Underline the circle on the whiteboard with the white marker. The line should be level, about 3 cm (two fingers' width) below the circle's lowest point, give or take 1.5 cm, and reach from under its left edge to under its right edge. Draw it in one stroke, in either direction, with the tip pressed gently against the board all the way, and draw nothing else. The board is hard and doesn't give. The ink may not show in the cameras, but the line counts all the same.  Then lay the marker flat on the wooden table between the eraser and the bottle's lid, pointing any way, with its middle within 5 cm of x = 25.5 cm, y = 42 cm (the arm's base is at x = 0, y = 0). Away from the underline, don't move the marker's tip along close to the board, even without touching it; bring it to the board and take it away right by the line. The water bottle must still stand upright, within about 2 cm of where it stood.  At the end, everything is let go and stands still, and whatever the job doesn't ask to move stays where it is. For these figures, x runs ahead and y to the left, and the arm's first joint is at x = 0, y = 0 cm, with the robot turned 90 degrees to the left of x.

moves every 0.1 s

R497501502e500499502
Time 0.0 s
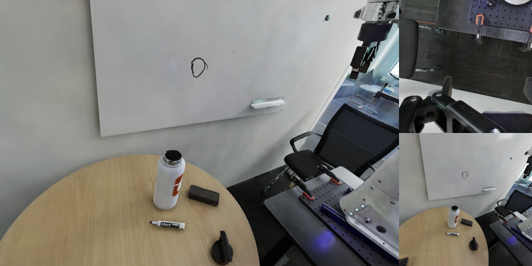C533 R648526421528596499425521437087e693467322

R487505507501497501500e500496508
R471511515503494501500e499492518
R451518522504490502500e497487530
R431526526505487503500e493483542
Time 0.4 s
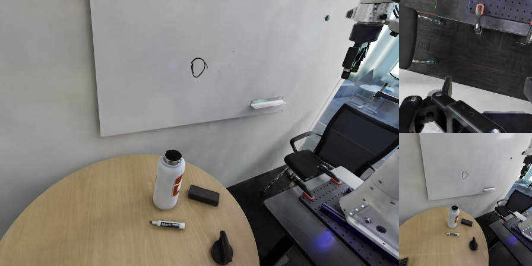C533 R640529425526597504430521432087e693465327

R412535526506485504500e487480552
R396543521506483505500e478479559
R381550512506481506500e468480563
R370557499506479508500e457483564
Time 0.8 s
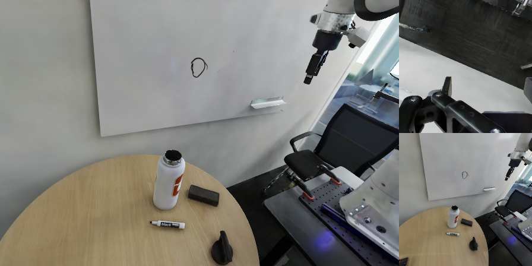C533 R609542428517598514443521421087e688460341

R406541497504486505500e465489547
R403545485504485506500e457492543
R394550471504483508500e448496539
R377560450504479511500e436500537
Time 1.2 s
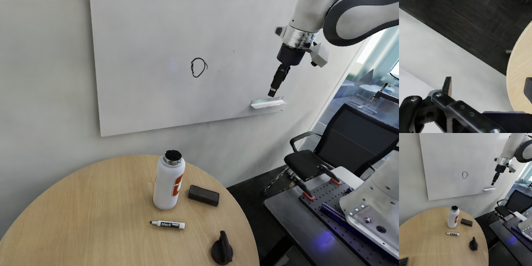C533 R582555423507598519455520413087e678457352

R408547458503485507500e447502527
R410554444502484507500e439506522
R411558432501483508500e435511514
R408566411500480511500e428516506
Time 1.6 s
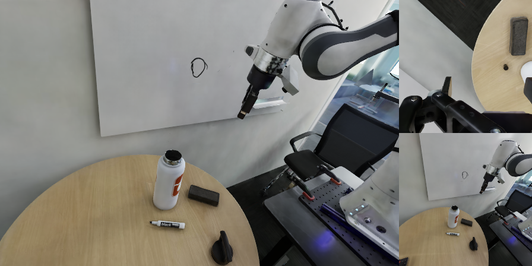C533 R550575399492598520474517405087e659459358

R433551430500486507500e444514503
R441553422499486507500e443517496
R449551421499486508500e446520489
R452553412498484509500e446523482
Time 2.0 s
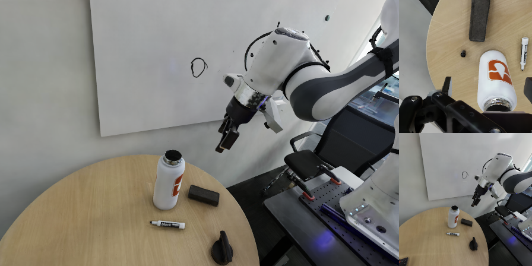C533 R536590376483597515487513402087e645462358

R462554409497485508500e449525478
R472549419497487506500e455524478
R479538438498491505500e465521481
R484523463499494504500e477515486
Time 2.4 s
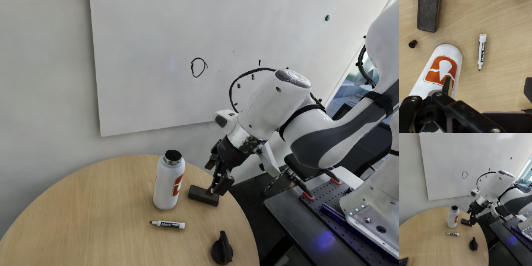C533 R529607345475596507503508400087e632469351

R487510484500498503500e487509492
R489501498
R491497503
R492496503
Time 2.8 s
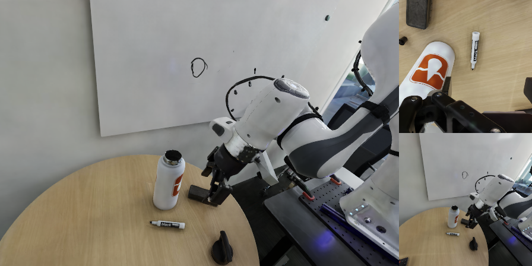C533 R527609343473596506505508400087e629471349

R494496502
R495498501
R497499500
hold
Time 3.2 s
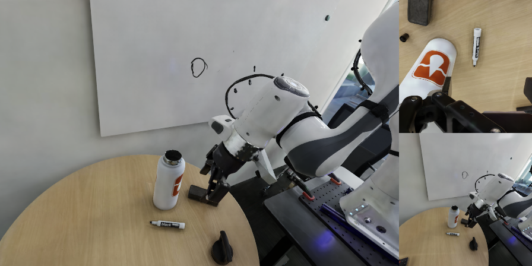C533 R526608343472596507504508400087e629471349

hold
hold
hold
hold
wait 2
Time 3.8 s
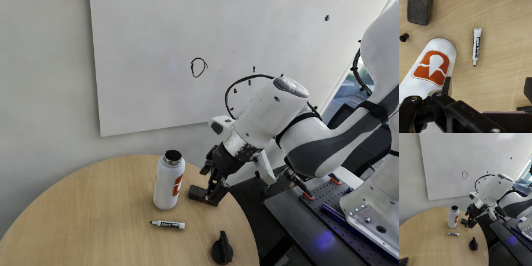C533 R526608343472596507504508400087e628471349

R500514499501500500460
R500529498501500500460
R499543498501501500460
R497552498501501500465
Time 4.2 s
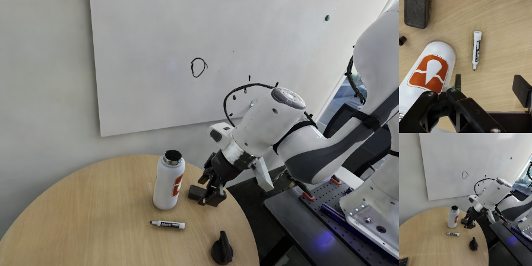C533 R526613343472596508504509400065e626473348

R494554499501501500474
R489553501501501500483
R485551503501501500493
R484545504
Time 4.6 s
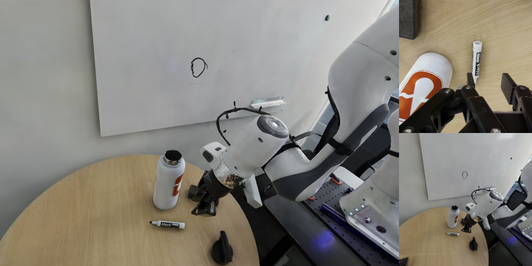C533 R525630343473596509503510401038e615484344

R482545504
R482546505
R483543504
R483542504
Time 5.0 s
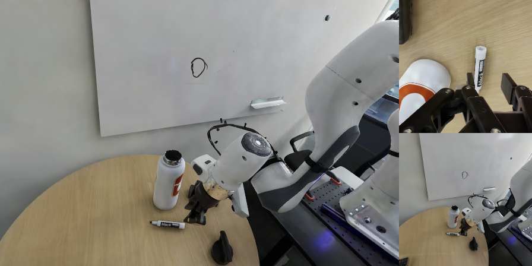C533 R521643344473596510503511401038e607494342

R484539504
R485535504
R486530505
R489521504
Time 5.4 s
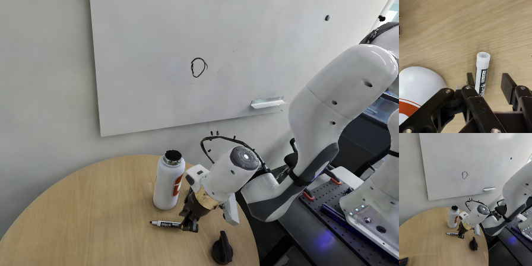C533 R518653344473596510504512401038e602503341

R490517504
R492513504
R493512503
R494511503
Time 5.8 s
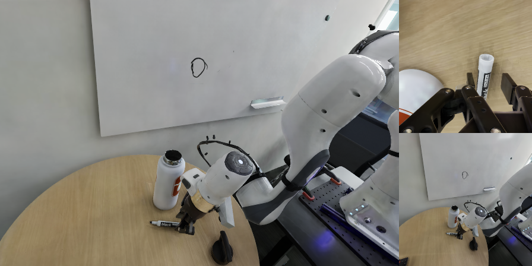C533 R517657345473596510504512401038e600507341

R494511503
R495511503
R495511503
R496508502
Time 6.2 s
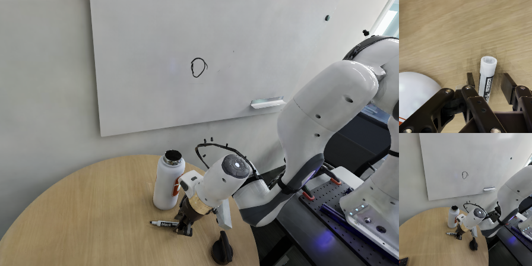C533 R516660346472596511504512401038e599510341

R497505502
R497502501
R498501501
hold
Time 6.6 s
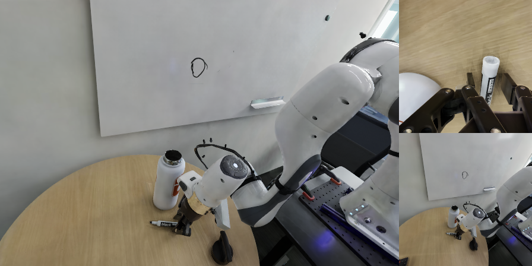C533 R515661346472595510503512401038e598511341

hold
hold
hold
hold
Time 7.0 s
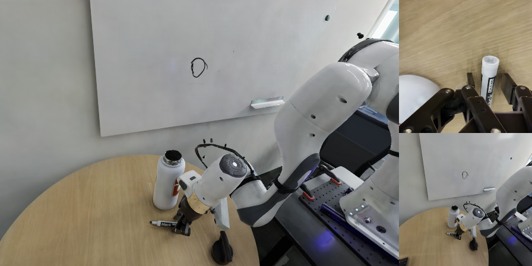C533 R515661346472596509501510401038e598511342

hold
hold
hold
hold
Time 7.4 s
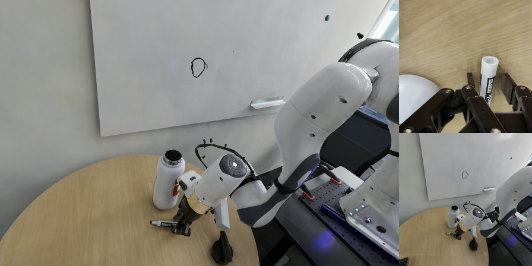C533 R515661346472596509502510401038e598511342

hold
hold
R500499500500500500461
R500499500500500500461
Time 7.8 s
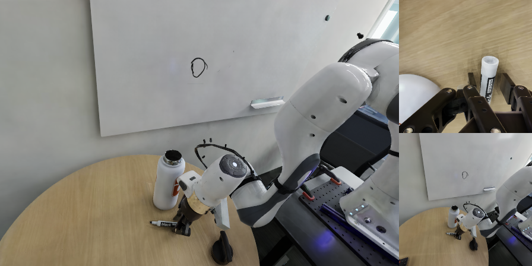C533 R515661346472596509502510401031e598511342

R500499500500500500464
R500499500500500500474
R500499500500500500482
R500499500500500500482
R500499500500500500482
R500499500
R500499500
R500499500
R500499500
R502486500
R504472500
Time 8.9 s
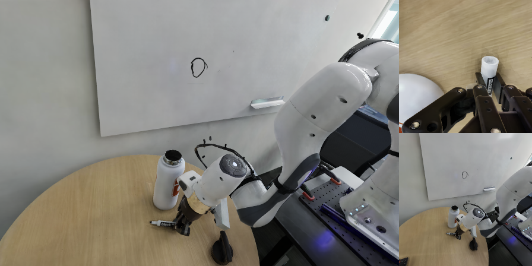C533 R514660346472596509502510401017e599510342

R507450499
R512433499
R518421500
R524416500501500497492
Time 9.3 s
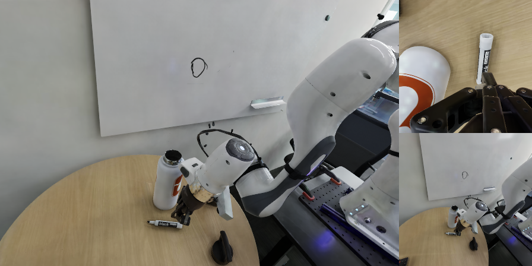C533 R512644345469595509502510401000e604499343

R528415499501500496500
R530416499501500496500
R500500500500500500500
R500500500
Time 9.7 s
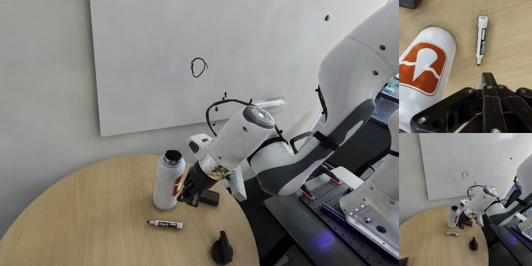C533 R513625344468594509502510401000e613485345

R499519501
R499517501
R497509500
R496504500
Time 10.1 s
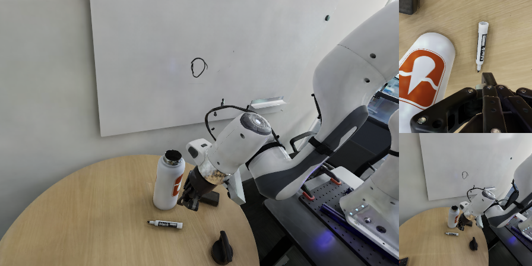C533 R514629345469595508502510401000e611487345

R496502500
R497502500
R498502500
R499502501
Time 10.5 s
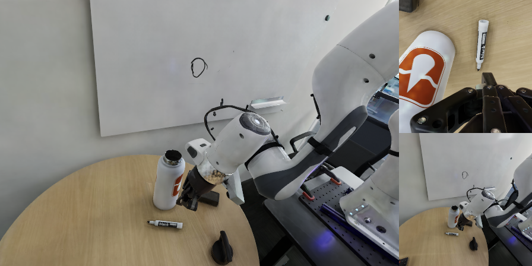C533 R513629344469595508502510401000e611488345

R499502501
hold
hold
hold
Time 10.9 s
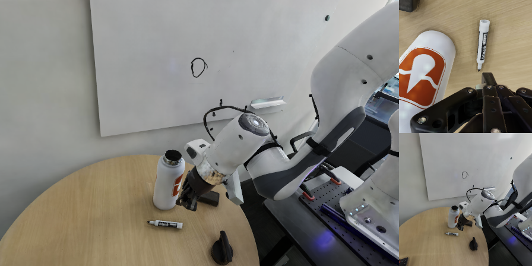C533 R513630345469595509503510401000e611488345

hold
hold
R503511499500500499537
R506522499500500498537
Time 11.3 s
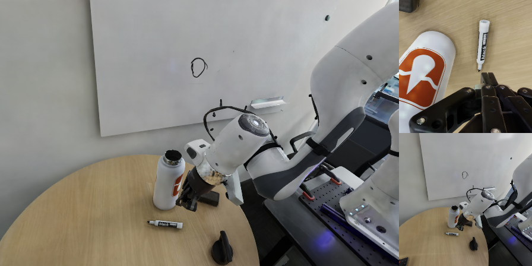C533 R513630345469595509502510401007e610489345

R509536499500500498534
R509545499500501497525
R506538499500500498516
R500540499500500499507
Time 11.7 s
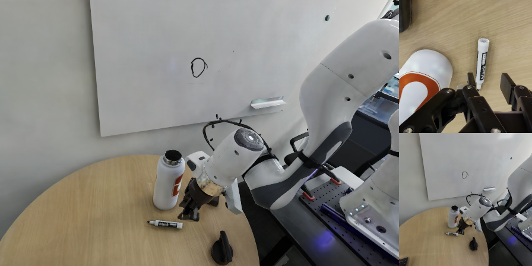C533 R517642345472596508502509400037e606495344

R496537500
R494530500
R492528502
R491525503
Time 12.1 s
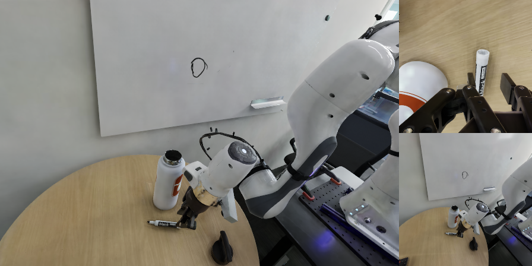C533 R517651344472596508502509400037e602502344

R490522504
R491520504
R492514503
R493511503
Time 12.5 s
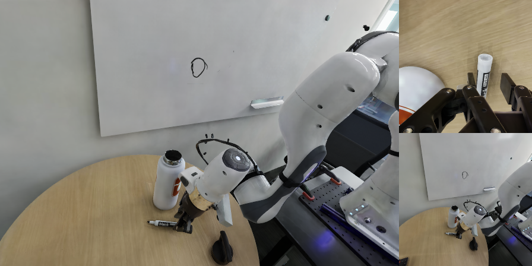C533 R515656345472596508503509400037e600507344

R494509503
R494509503
R495509503
R495510503
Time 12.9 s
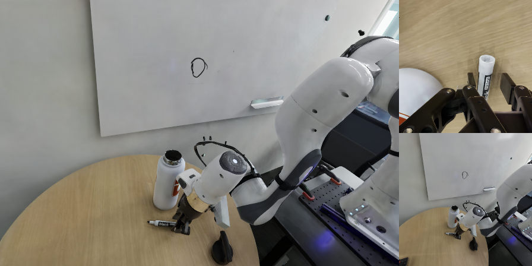C533 R514659345472596508503509400037e598510344

R495510503
R496507503
R497504502
R497501502
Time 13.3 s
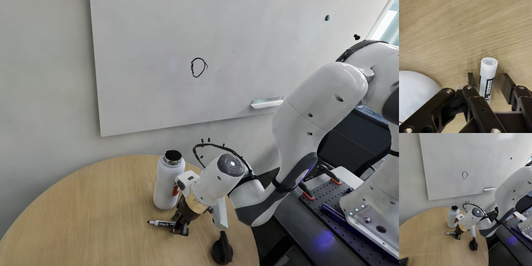C533 R513661345472596508503509400037e598512344

R498500501
R498500501
hold
hold
hold
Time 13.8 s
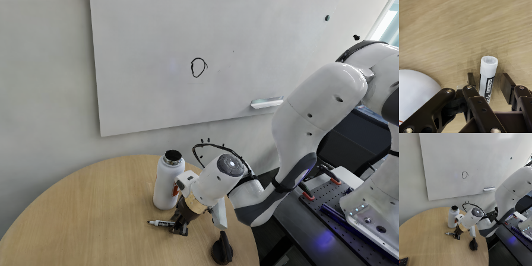C533 R513661345472596508503509400037e598512344

hold
hold
hold
hold
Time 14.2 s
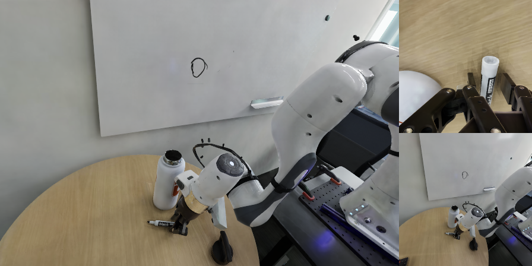C533 R513661346472596508501509400037e597512344

hold
R501499500501499499463
R501499500501499499463
R501499500501499499466
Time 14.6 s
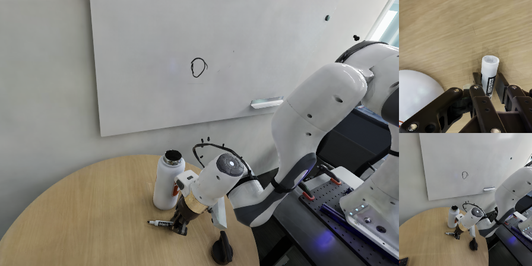C533 R512661346472596508502509400021e598512344

R501500500500500499476
R501500500500500499482
R501500500500500499482
R501500500500500499482
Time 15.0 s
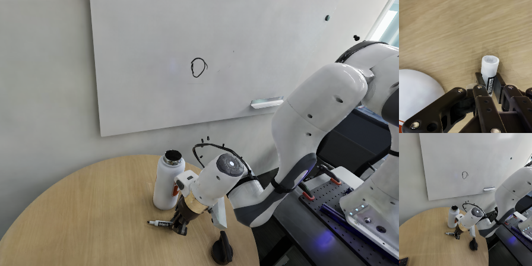C533 R512661346472596508502509400018e598512343

hold
hold
hold
hold
hold
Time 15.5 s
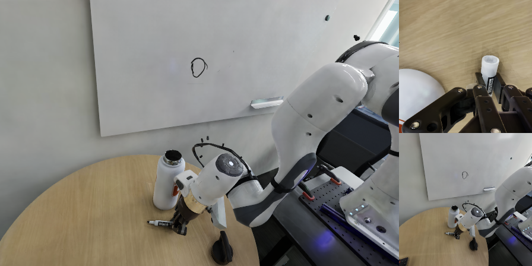C533 R512661346472596509502510400018e598512343

hold
hold
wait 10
R505486499
R509472498
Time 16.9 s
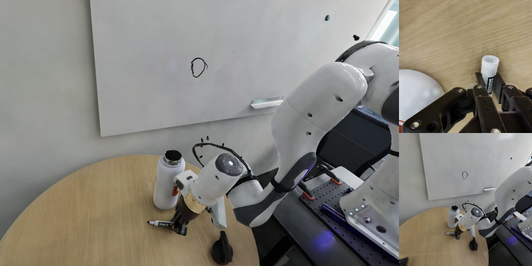C533 R513661345473596508502509400017e598511344

R513454496
R516438496
R519426496
R521420497
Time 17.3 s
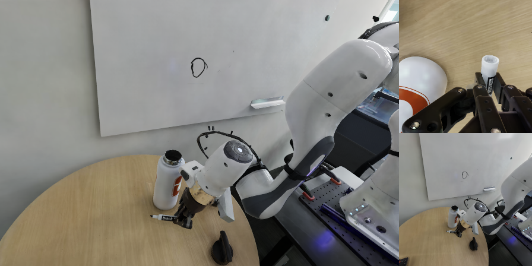C533 R515647344473596508502509400017e603500344

R523416498
R523414499
R523413502
R522413505
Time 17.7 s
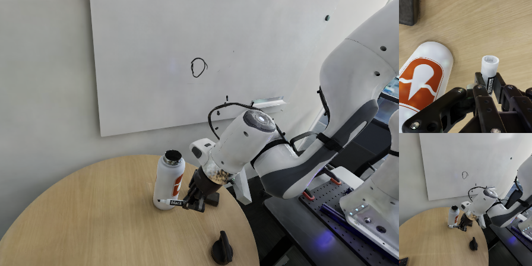C533 R519625343473596509502509400017e616483346

R522415513500503501490
R522417521500505502490
R521425534499508503490
R521432544498510503490
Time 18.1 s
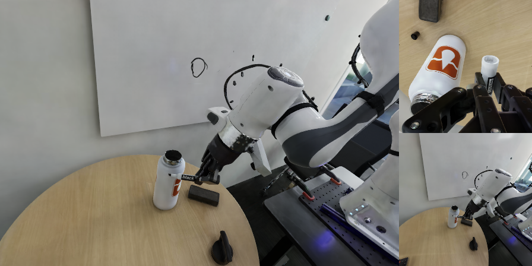C533 R523605348473596510499510401017e629471350

R519449549498511503490
R516464550498512503490
R512475549498512504490
R508484535499509503490
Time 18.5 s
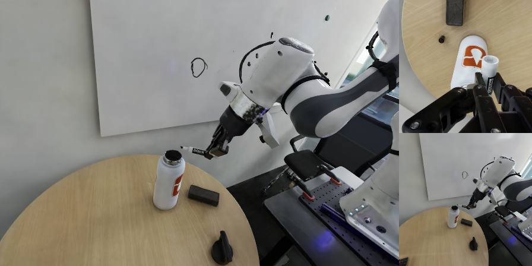C533 R528592364474596512487509401017e640464355

R505486535499509504490
R504485537499510504490
R504482543499512504490
R503483536499510504490
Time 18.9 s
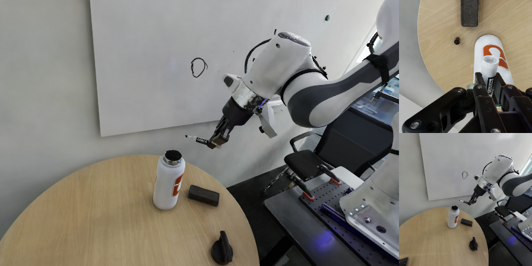C533 R530590373474596514480508402017e643463357

R503482537499511504490
R504482539498512504490
R505481544498513505490
R503483536499511504490
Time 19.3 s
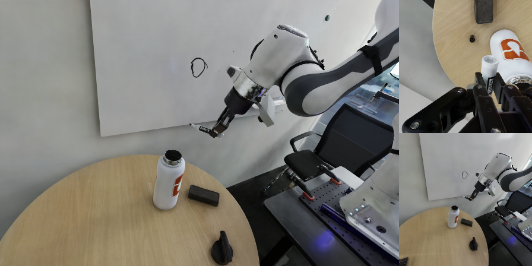C533 R531586386474595516470507405017e645462359

R504483538499511504490
R504482539499512504490
R504481544499513505490
R502483536499511504490
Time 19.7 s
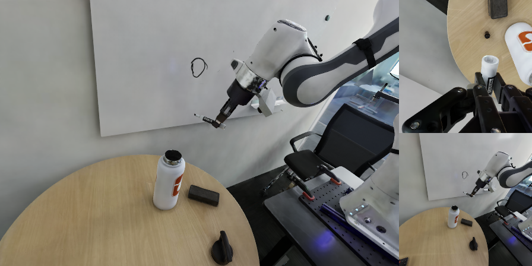C533 R534584397474595517461506408017e647462360

R501482538499512504490
R500481540499513505490
R500479547499514505490
R498482539499512504490
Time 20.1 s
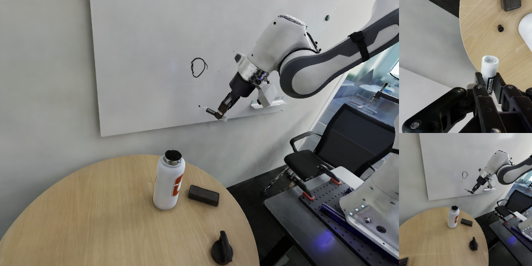C533 R536581408474595519452504412017e648461362

R498482539500512504490
R497483536500512504490
R497483536500512504490
R497484534499512504490
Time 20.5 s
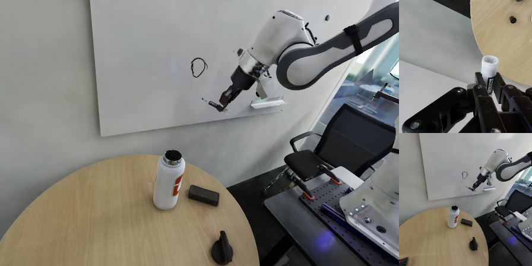C533 R537578417474594521445503416017e649461363

R496486530500511504490
R494487526500510504490
R494489522500509504490
R493490520500508503490
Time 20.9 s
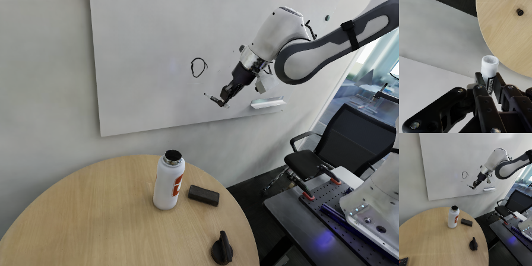C533 R538576422474594521441502420017e649461364

R493491519500507503490
R493491519500507503490
R493492519500507503490
R493492519501507503490
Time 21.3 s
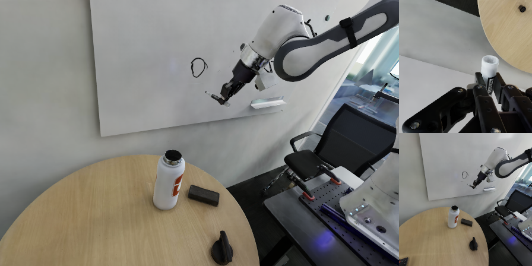C533 R539575425474594521438501421017e649461365

R492493517501506503490
R492494514501505502490
R491495512501505502490
R491495511501505502490
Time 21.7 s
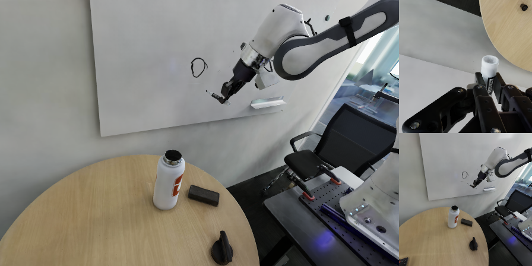C533 R539574426474594522438501422017e650461365

R491495511501505503490
R491495511501505503490
R492496510501504502490
R493498507501502502490
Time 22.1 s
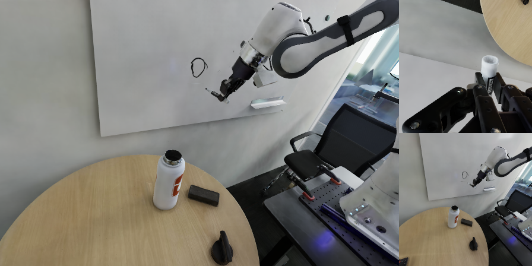C533 R538573428474594523435500424017e649462365

R495500503
R497501500
R498500498
R499499498
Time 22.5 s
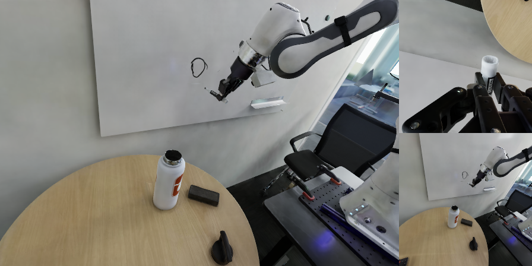C533 R537573429474594523434500425017e648462365

R500499499
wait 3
R502501499
R502501499
R502501499
R502500499
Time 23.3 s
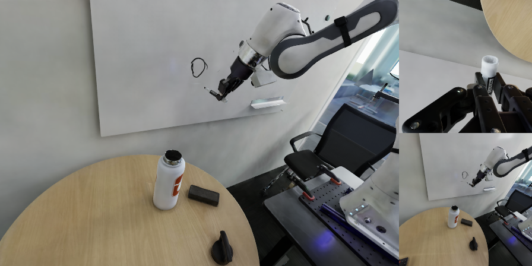C533 R536573429473593523434500425017e648462365

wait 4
R502500508499505499490
R504501517498509498490
R506504530497517496490
R507506540495522495490
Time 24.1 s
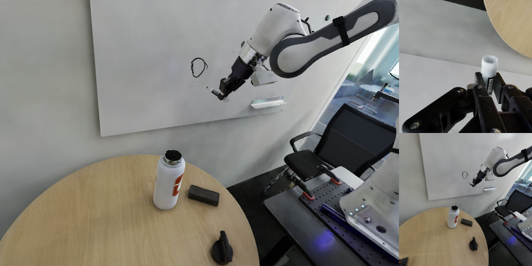C533 R539573433475594524428499431017e647462366

R502505534496518495490
R496506534497515496490
R491506530497512496490
R490506529497511496490
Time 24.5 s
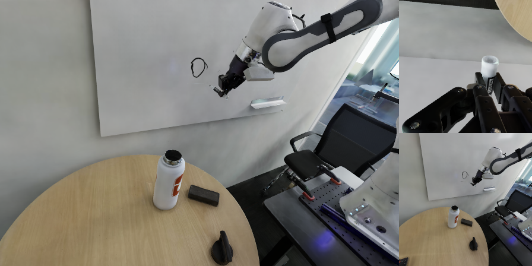C533 R540574442481595525419499441017e643464368

R488506527497508497490
R487505524498506497490
R487505520498504497490
R489504514498503497490
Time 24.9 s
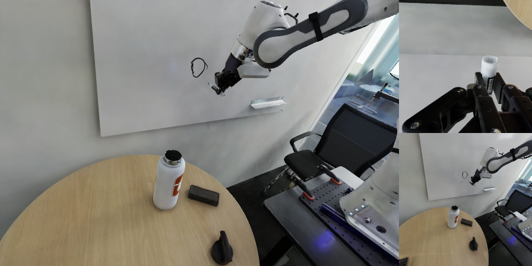C533 R537574448483595526417500445017e638466369

R490504512498502498490
R491503511498501498490
R492503511498501498490
R492503511498501498490
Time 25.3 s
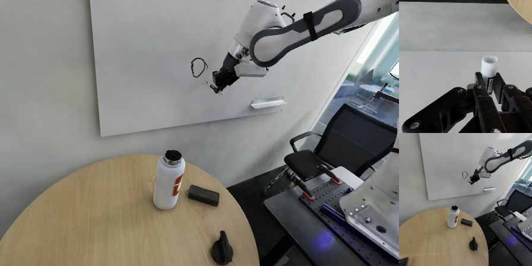C533 R536574450483595526416500446017e636468370

R492504510497500498490
R493504508497500498490
R494504505497499498490
R495503505498499498490
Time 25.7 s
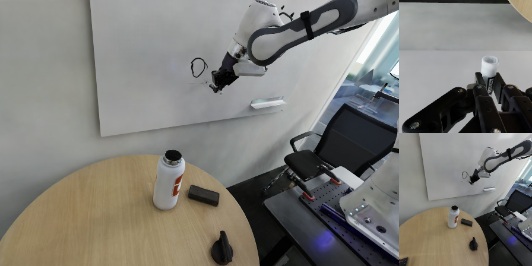C533 R535575451483595525416500446017e635468371

R495503505
R495503505
R495503505
R495503505
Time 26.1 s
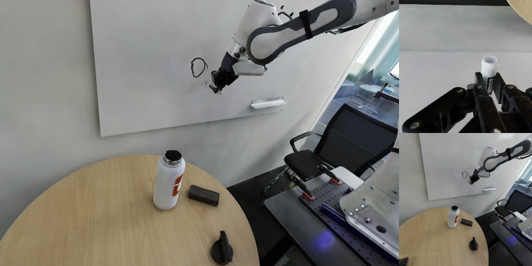C533 R535575451485596524416500446017e635469371

R495502505
R496501505
R496500506
R497499506
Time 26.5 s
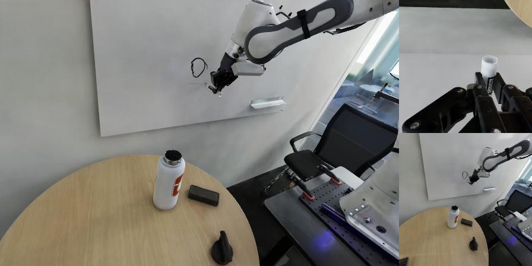C533 R535576451486596523416500446017e634469371

R497498506
R497498506
R495497503
R492496500
R488495497
R485495495
R482496493
R480496492
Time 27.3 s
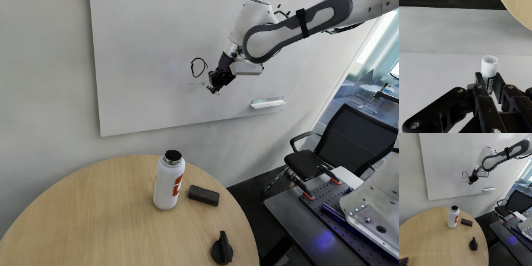C533 R532576449486596522417500444017e633470371

R480497491
R479497491502502501490
R479497491502503501490
R479497491502503501490
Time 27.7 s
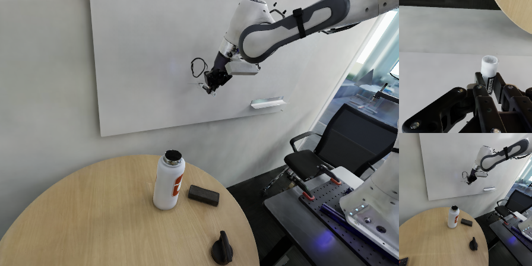C533 R527576446485596522417500444017e631471371

R480496492502503501490
R480496492502503501490
R481496492502503501490
R481496492502502501490
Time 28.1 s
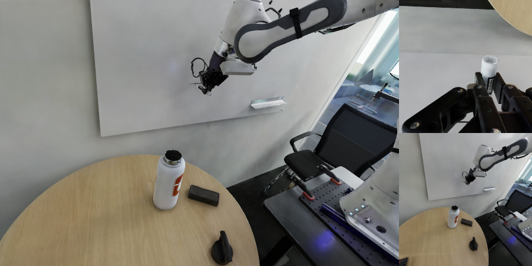C533 R523576443485596522417500444017e628473370

R481497492
R481497492
R485497495502503500490
R486497495502503500490
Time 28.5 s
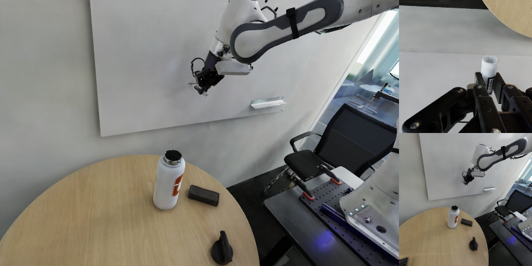C533 R519576440485596522417500444017e626474370

R487496496502503501490
R487496496502503501490
R488496496502503501490
R487497496502503501490
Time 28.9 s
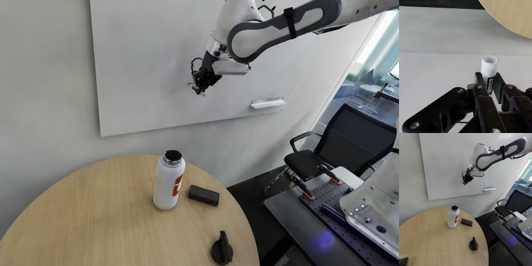C533 R516576439485596522417500444017e625475370

R487497496502503501490
R489497497502502501490
R491497499502502501490
R494497500502503501490
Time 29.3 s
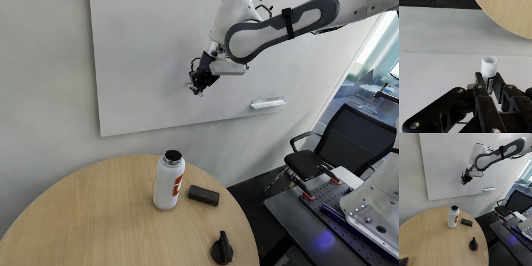C533 R514576438485596522417500444017e624476369

R495496501502503501490
R496496501502503501490
R496496501502503501490
R496496502
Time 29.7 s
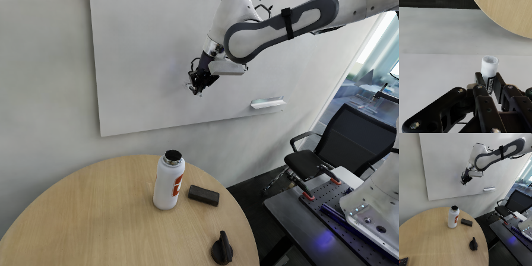C533 R513576437485596522416500445017e623476369

R498496503
R499497503
R500497504
R501498504
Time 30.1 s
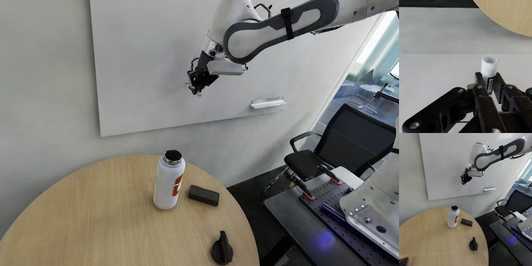C533 R513576437485596523416500446017e623476369

R501498504
R501498504
R501498504
R501498504
R508498494
R514498483
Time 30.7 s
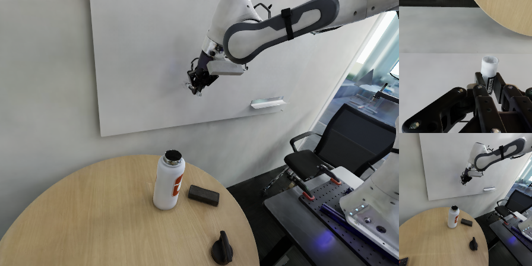C533 R513575437486596524416501446017e623476368

R522499471
R530500459
R538507448498496500490
R543513441496493499490
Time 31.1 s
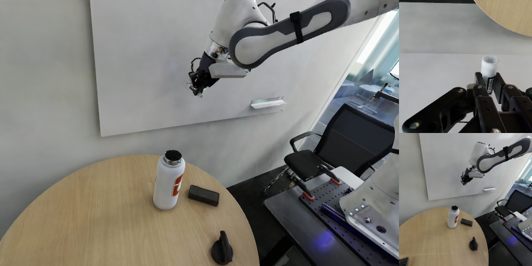C533 R515575431484595527416502445017e626473365

R543516444496492499490
R543521445496490499490
R542525445496487499490
R542529443496484498490
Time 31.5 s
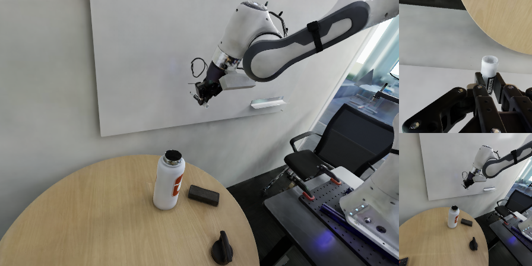C533 R521580421482595526421501439017e632469363

R537524451496486498490
R537524451496485498490
R537525451497484498490
R539527448497482498490
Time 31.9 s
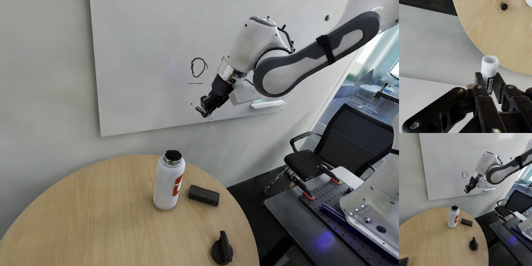C533 R525587411479595523429501430017e635467362

R536523454497485498490
R536523453497484498490
R537524453497483498490
R538527449497482498490
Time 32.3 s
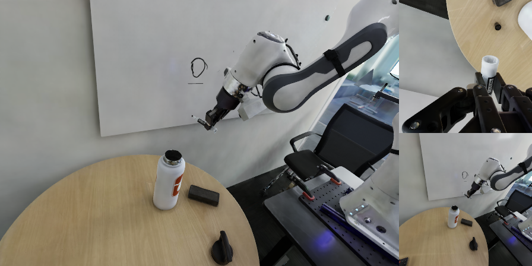C533 R530594402477595519439502421017e636467361

R536522456497485498490
R536523456497485498490
R537523455498484499490
R538526452498483499490
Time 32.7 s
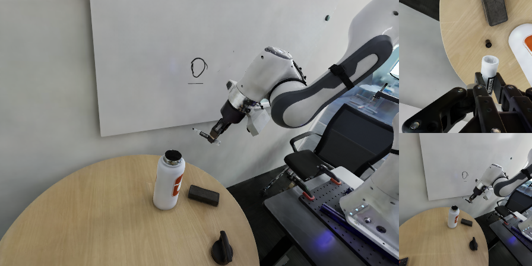C533 R534601393475595516450501414017e636467360

R536522458498486498490
R536524458498486498490
R535525459498485498490
R537530456498483498490
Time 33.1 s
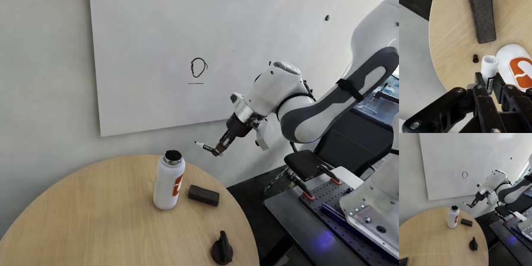C533 R539607384473596513461501408017e635467359

R533526463498486498490
R534528465498487498490
R534530466499486498490
R535533463499485498490
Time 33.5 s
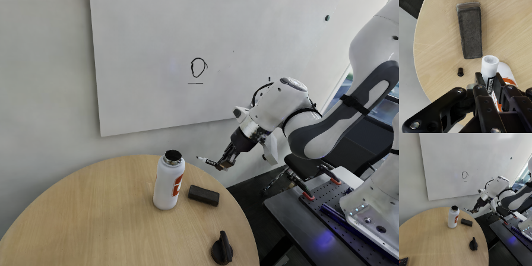C533 R543615375472596509472501404017e632469358

R533527468499487498490
R532530467499487498490
R532531466499486498490
R533535464499485498490
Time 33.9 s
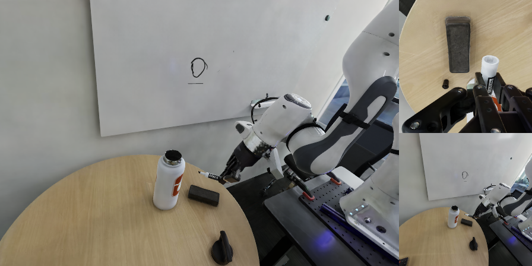C533 R548623367471596506482500402017e627472357

R530528470499488498490
R529532473499489498490
R527535475500489498490
R527536476500490498490
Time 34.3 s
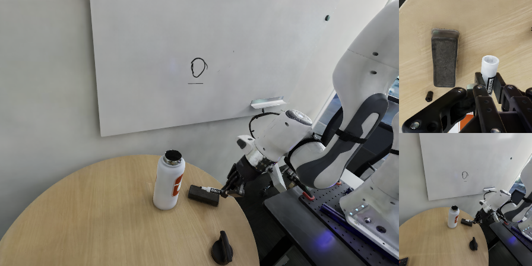C533 R551632361471596503491500400017e620478356

R525543479500491498490
R522546483500493498490
R518540489500494498490
R515538493500495498490
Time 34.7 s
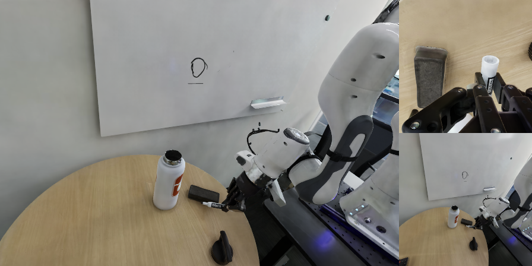C533 R555645357472596501496500400017e611486353

R513534495500496499490
R512530495500497499490
R512525495500497499490
R512521495
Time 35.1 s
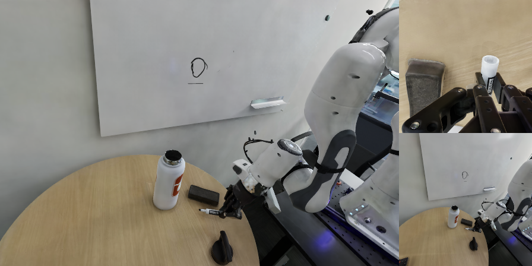C533 R555653357472596500497499400017e606494353

R512516495
R512512495
R512510495
R512508495
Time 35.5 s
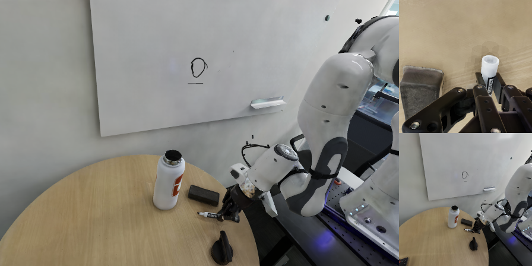C533 R554658357472596500498499400017e602499353

R513508495
R513507494
R514505494
R514502494
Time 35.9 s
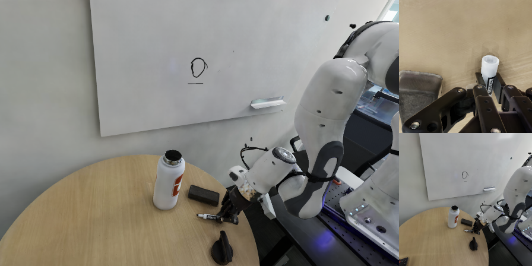C533 R554661357472596500498499400017e601502353

R514499495
R513497495
R514497495
R514497495
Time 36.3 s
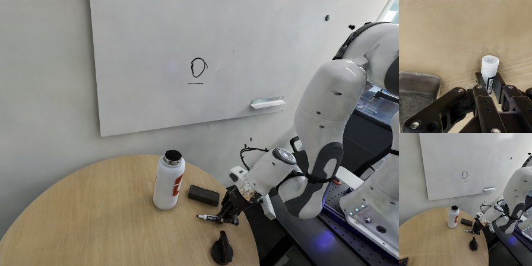C533 R555661357472596500499500400017e601502353

R513497496
R511497497
R508497498
R504497499
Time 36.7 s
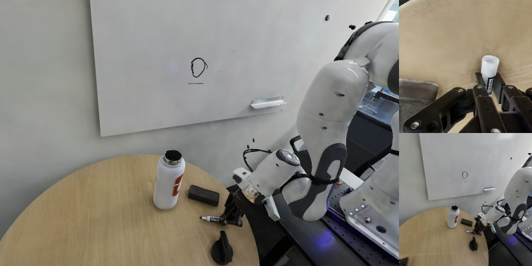C533 R558661356473596500500500400017e601502352

R500497500
R498497501
R496497501
R497498501
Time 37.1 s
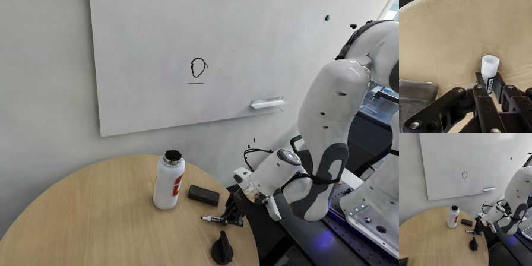C533 R558661356473596500500500400017e601501352

R498499501
hold
hold
hold
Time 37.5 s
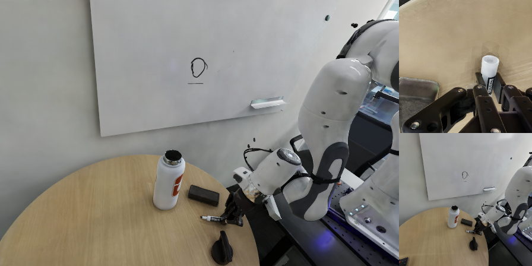C533 R558660356473596500500500400017e602501352

hold
hold
hold
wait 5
R499500499500500500522
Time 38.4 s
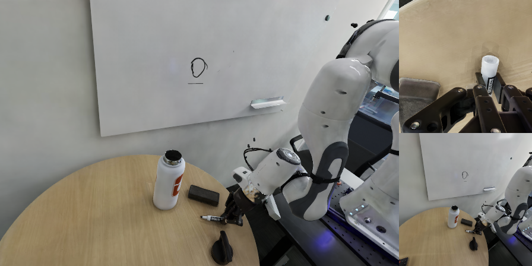C533 R558660356473596500499500400017e602501352

R499500499500500500522
R500499500500500500522
R501498500500500500514
R504488500500500500505
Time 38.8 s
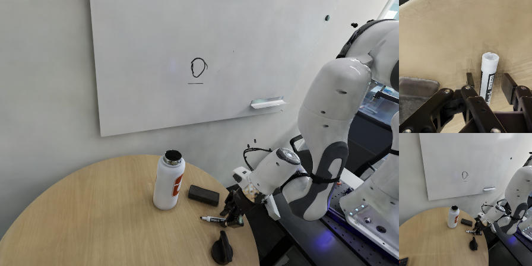C533 R557660356473596500499500400039e602500352

R507478500
R513460500
R520445500
R524435500
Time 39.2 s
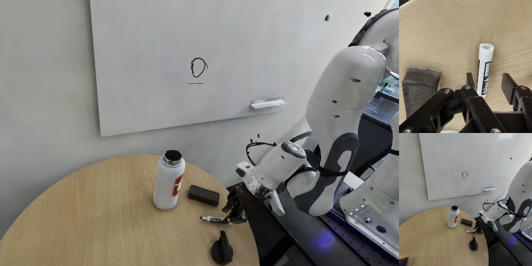C533 R558652356472596500499500400039e607493353

R527429500
R526437500
R525447501
R520465501
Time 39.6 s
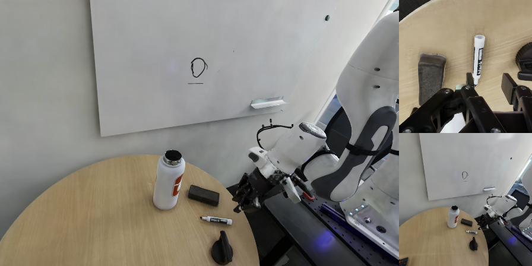C533 R563635355472596500499500400039e620478353

R515480501
R510491501
R507497501
R505499501
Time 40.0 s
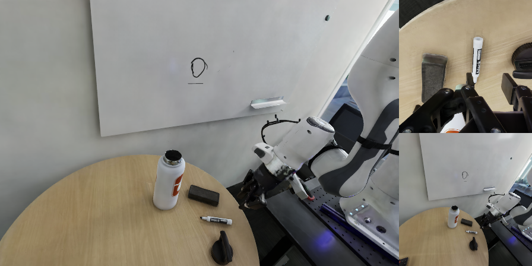C533 R565632356473596500499500400039e624474354

R503499501
hold
hold
R499498499
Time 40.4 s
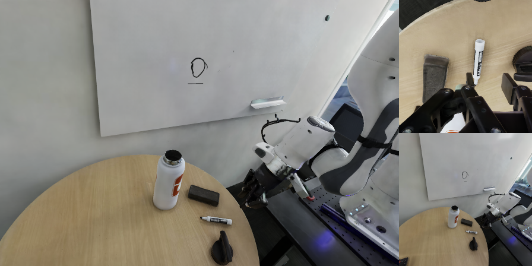C533 R566632356473596500500500400039e625474354

R499499498
hold
hold
hold
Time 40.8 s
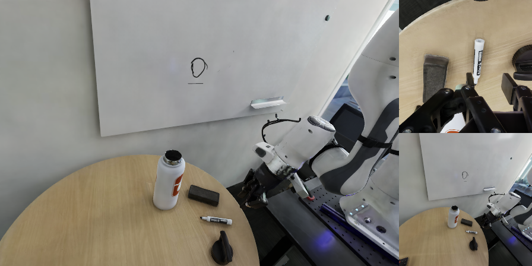C533 R566631356473596500500500400039e625473354

hold
hold
hold
hold
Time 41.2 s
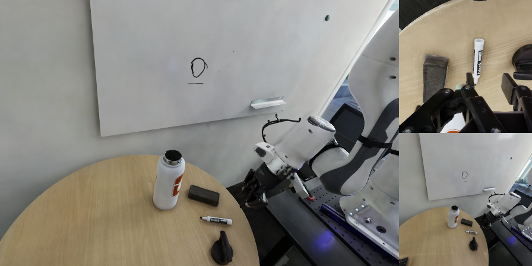C533 R566631356473596500499500400039e625473354

hold
hold
hold
hold
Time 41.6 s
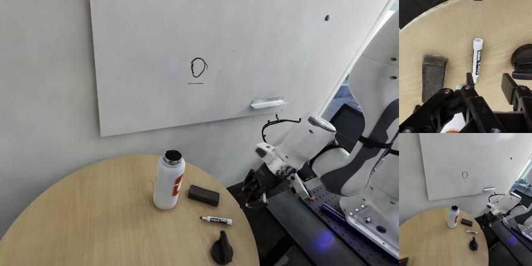C533 R566631356473596500499500400039e625473354

hold
hold
hold
hold
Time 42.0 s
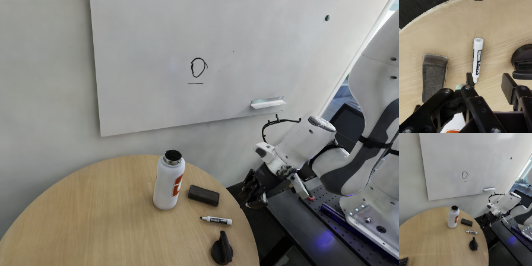C533 R566631356473596500499500400039e625473354

done
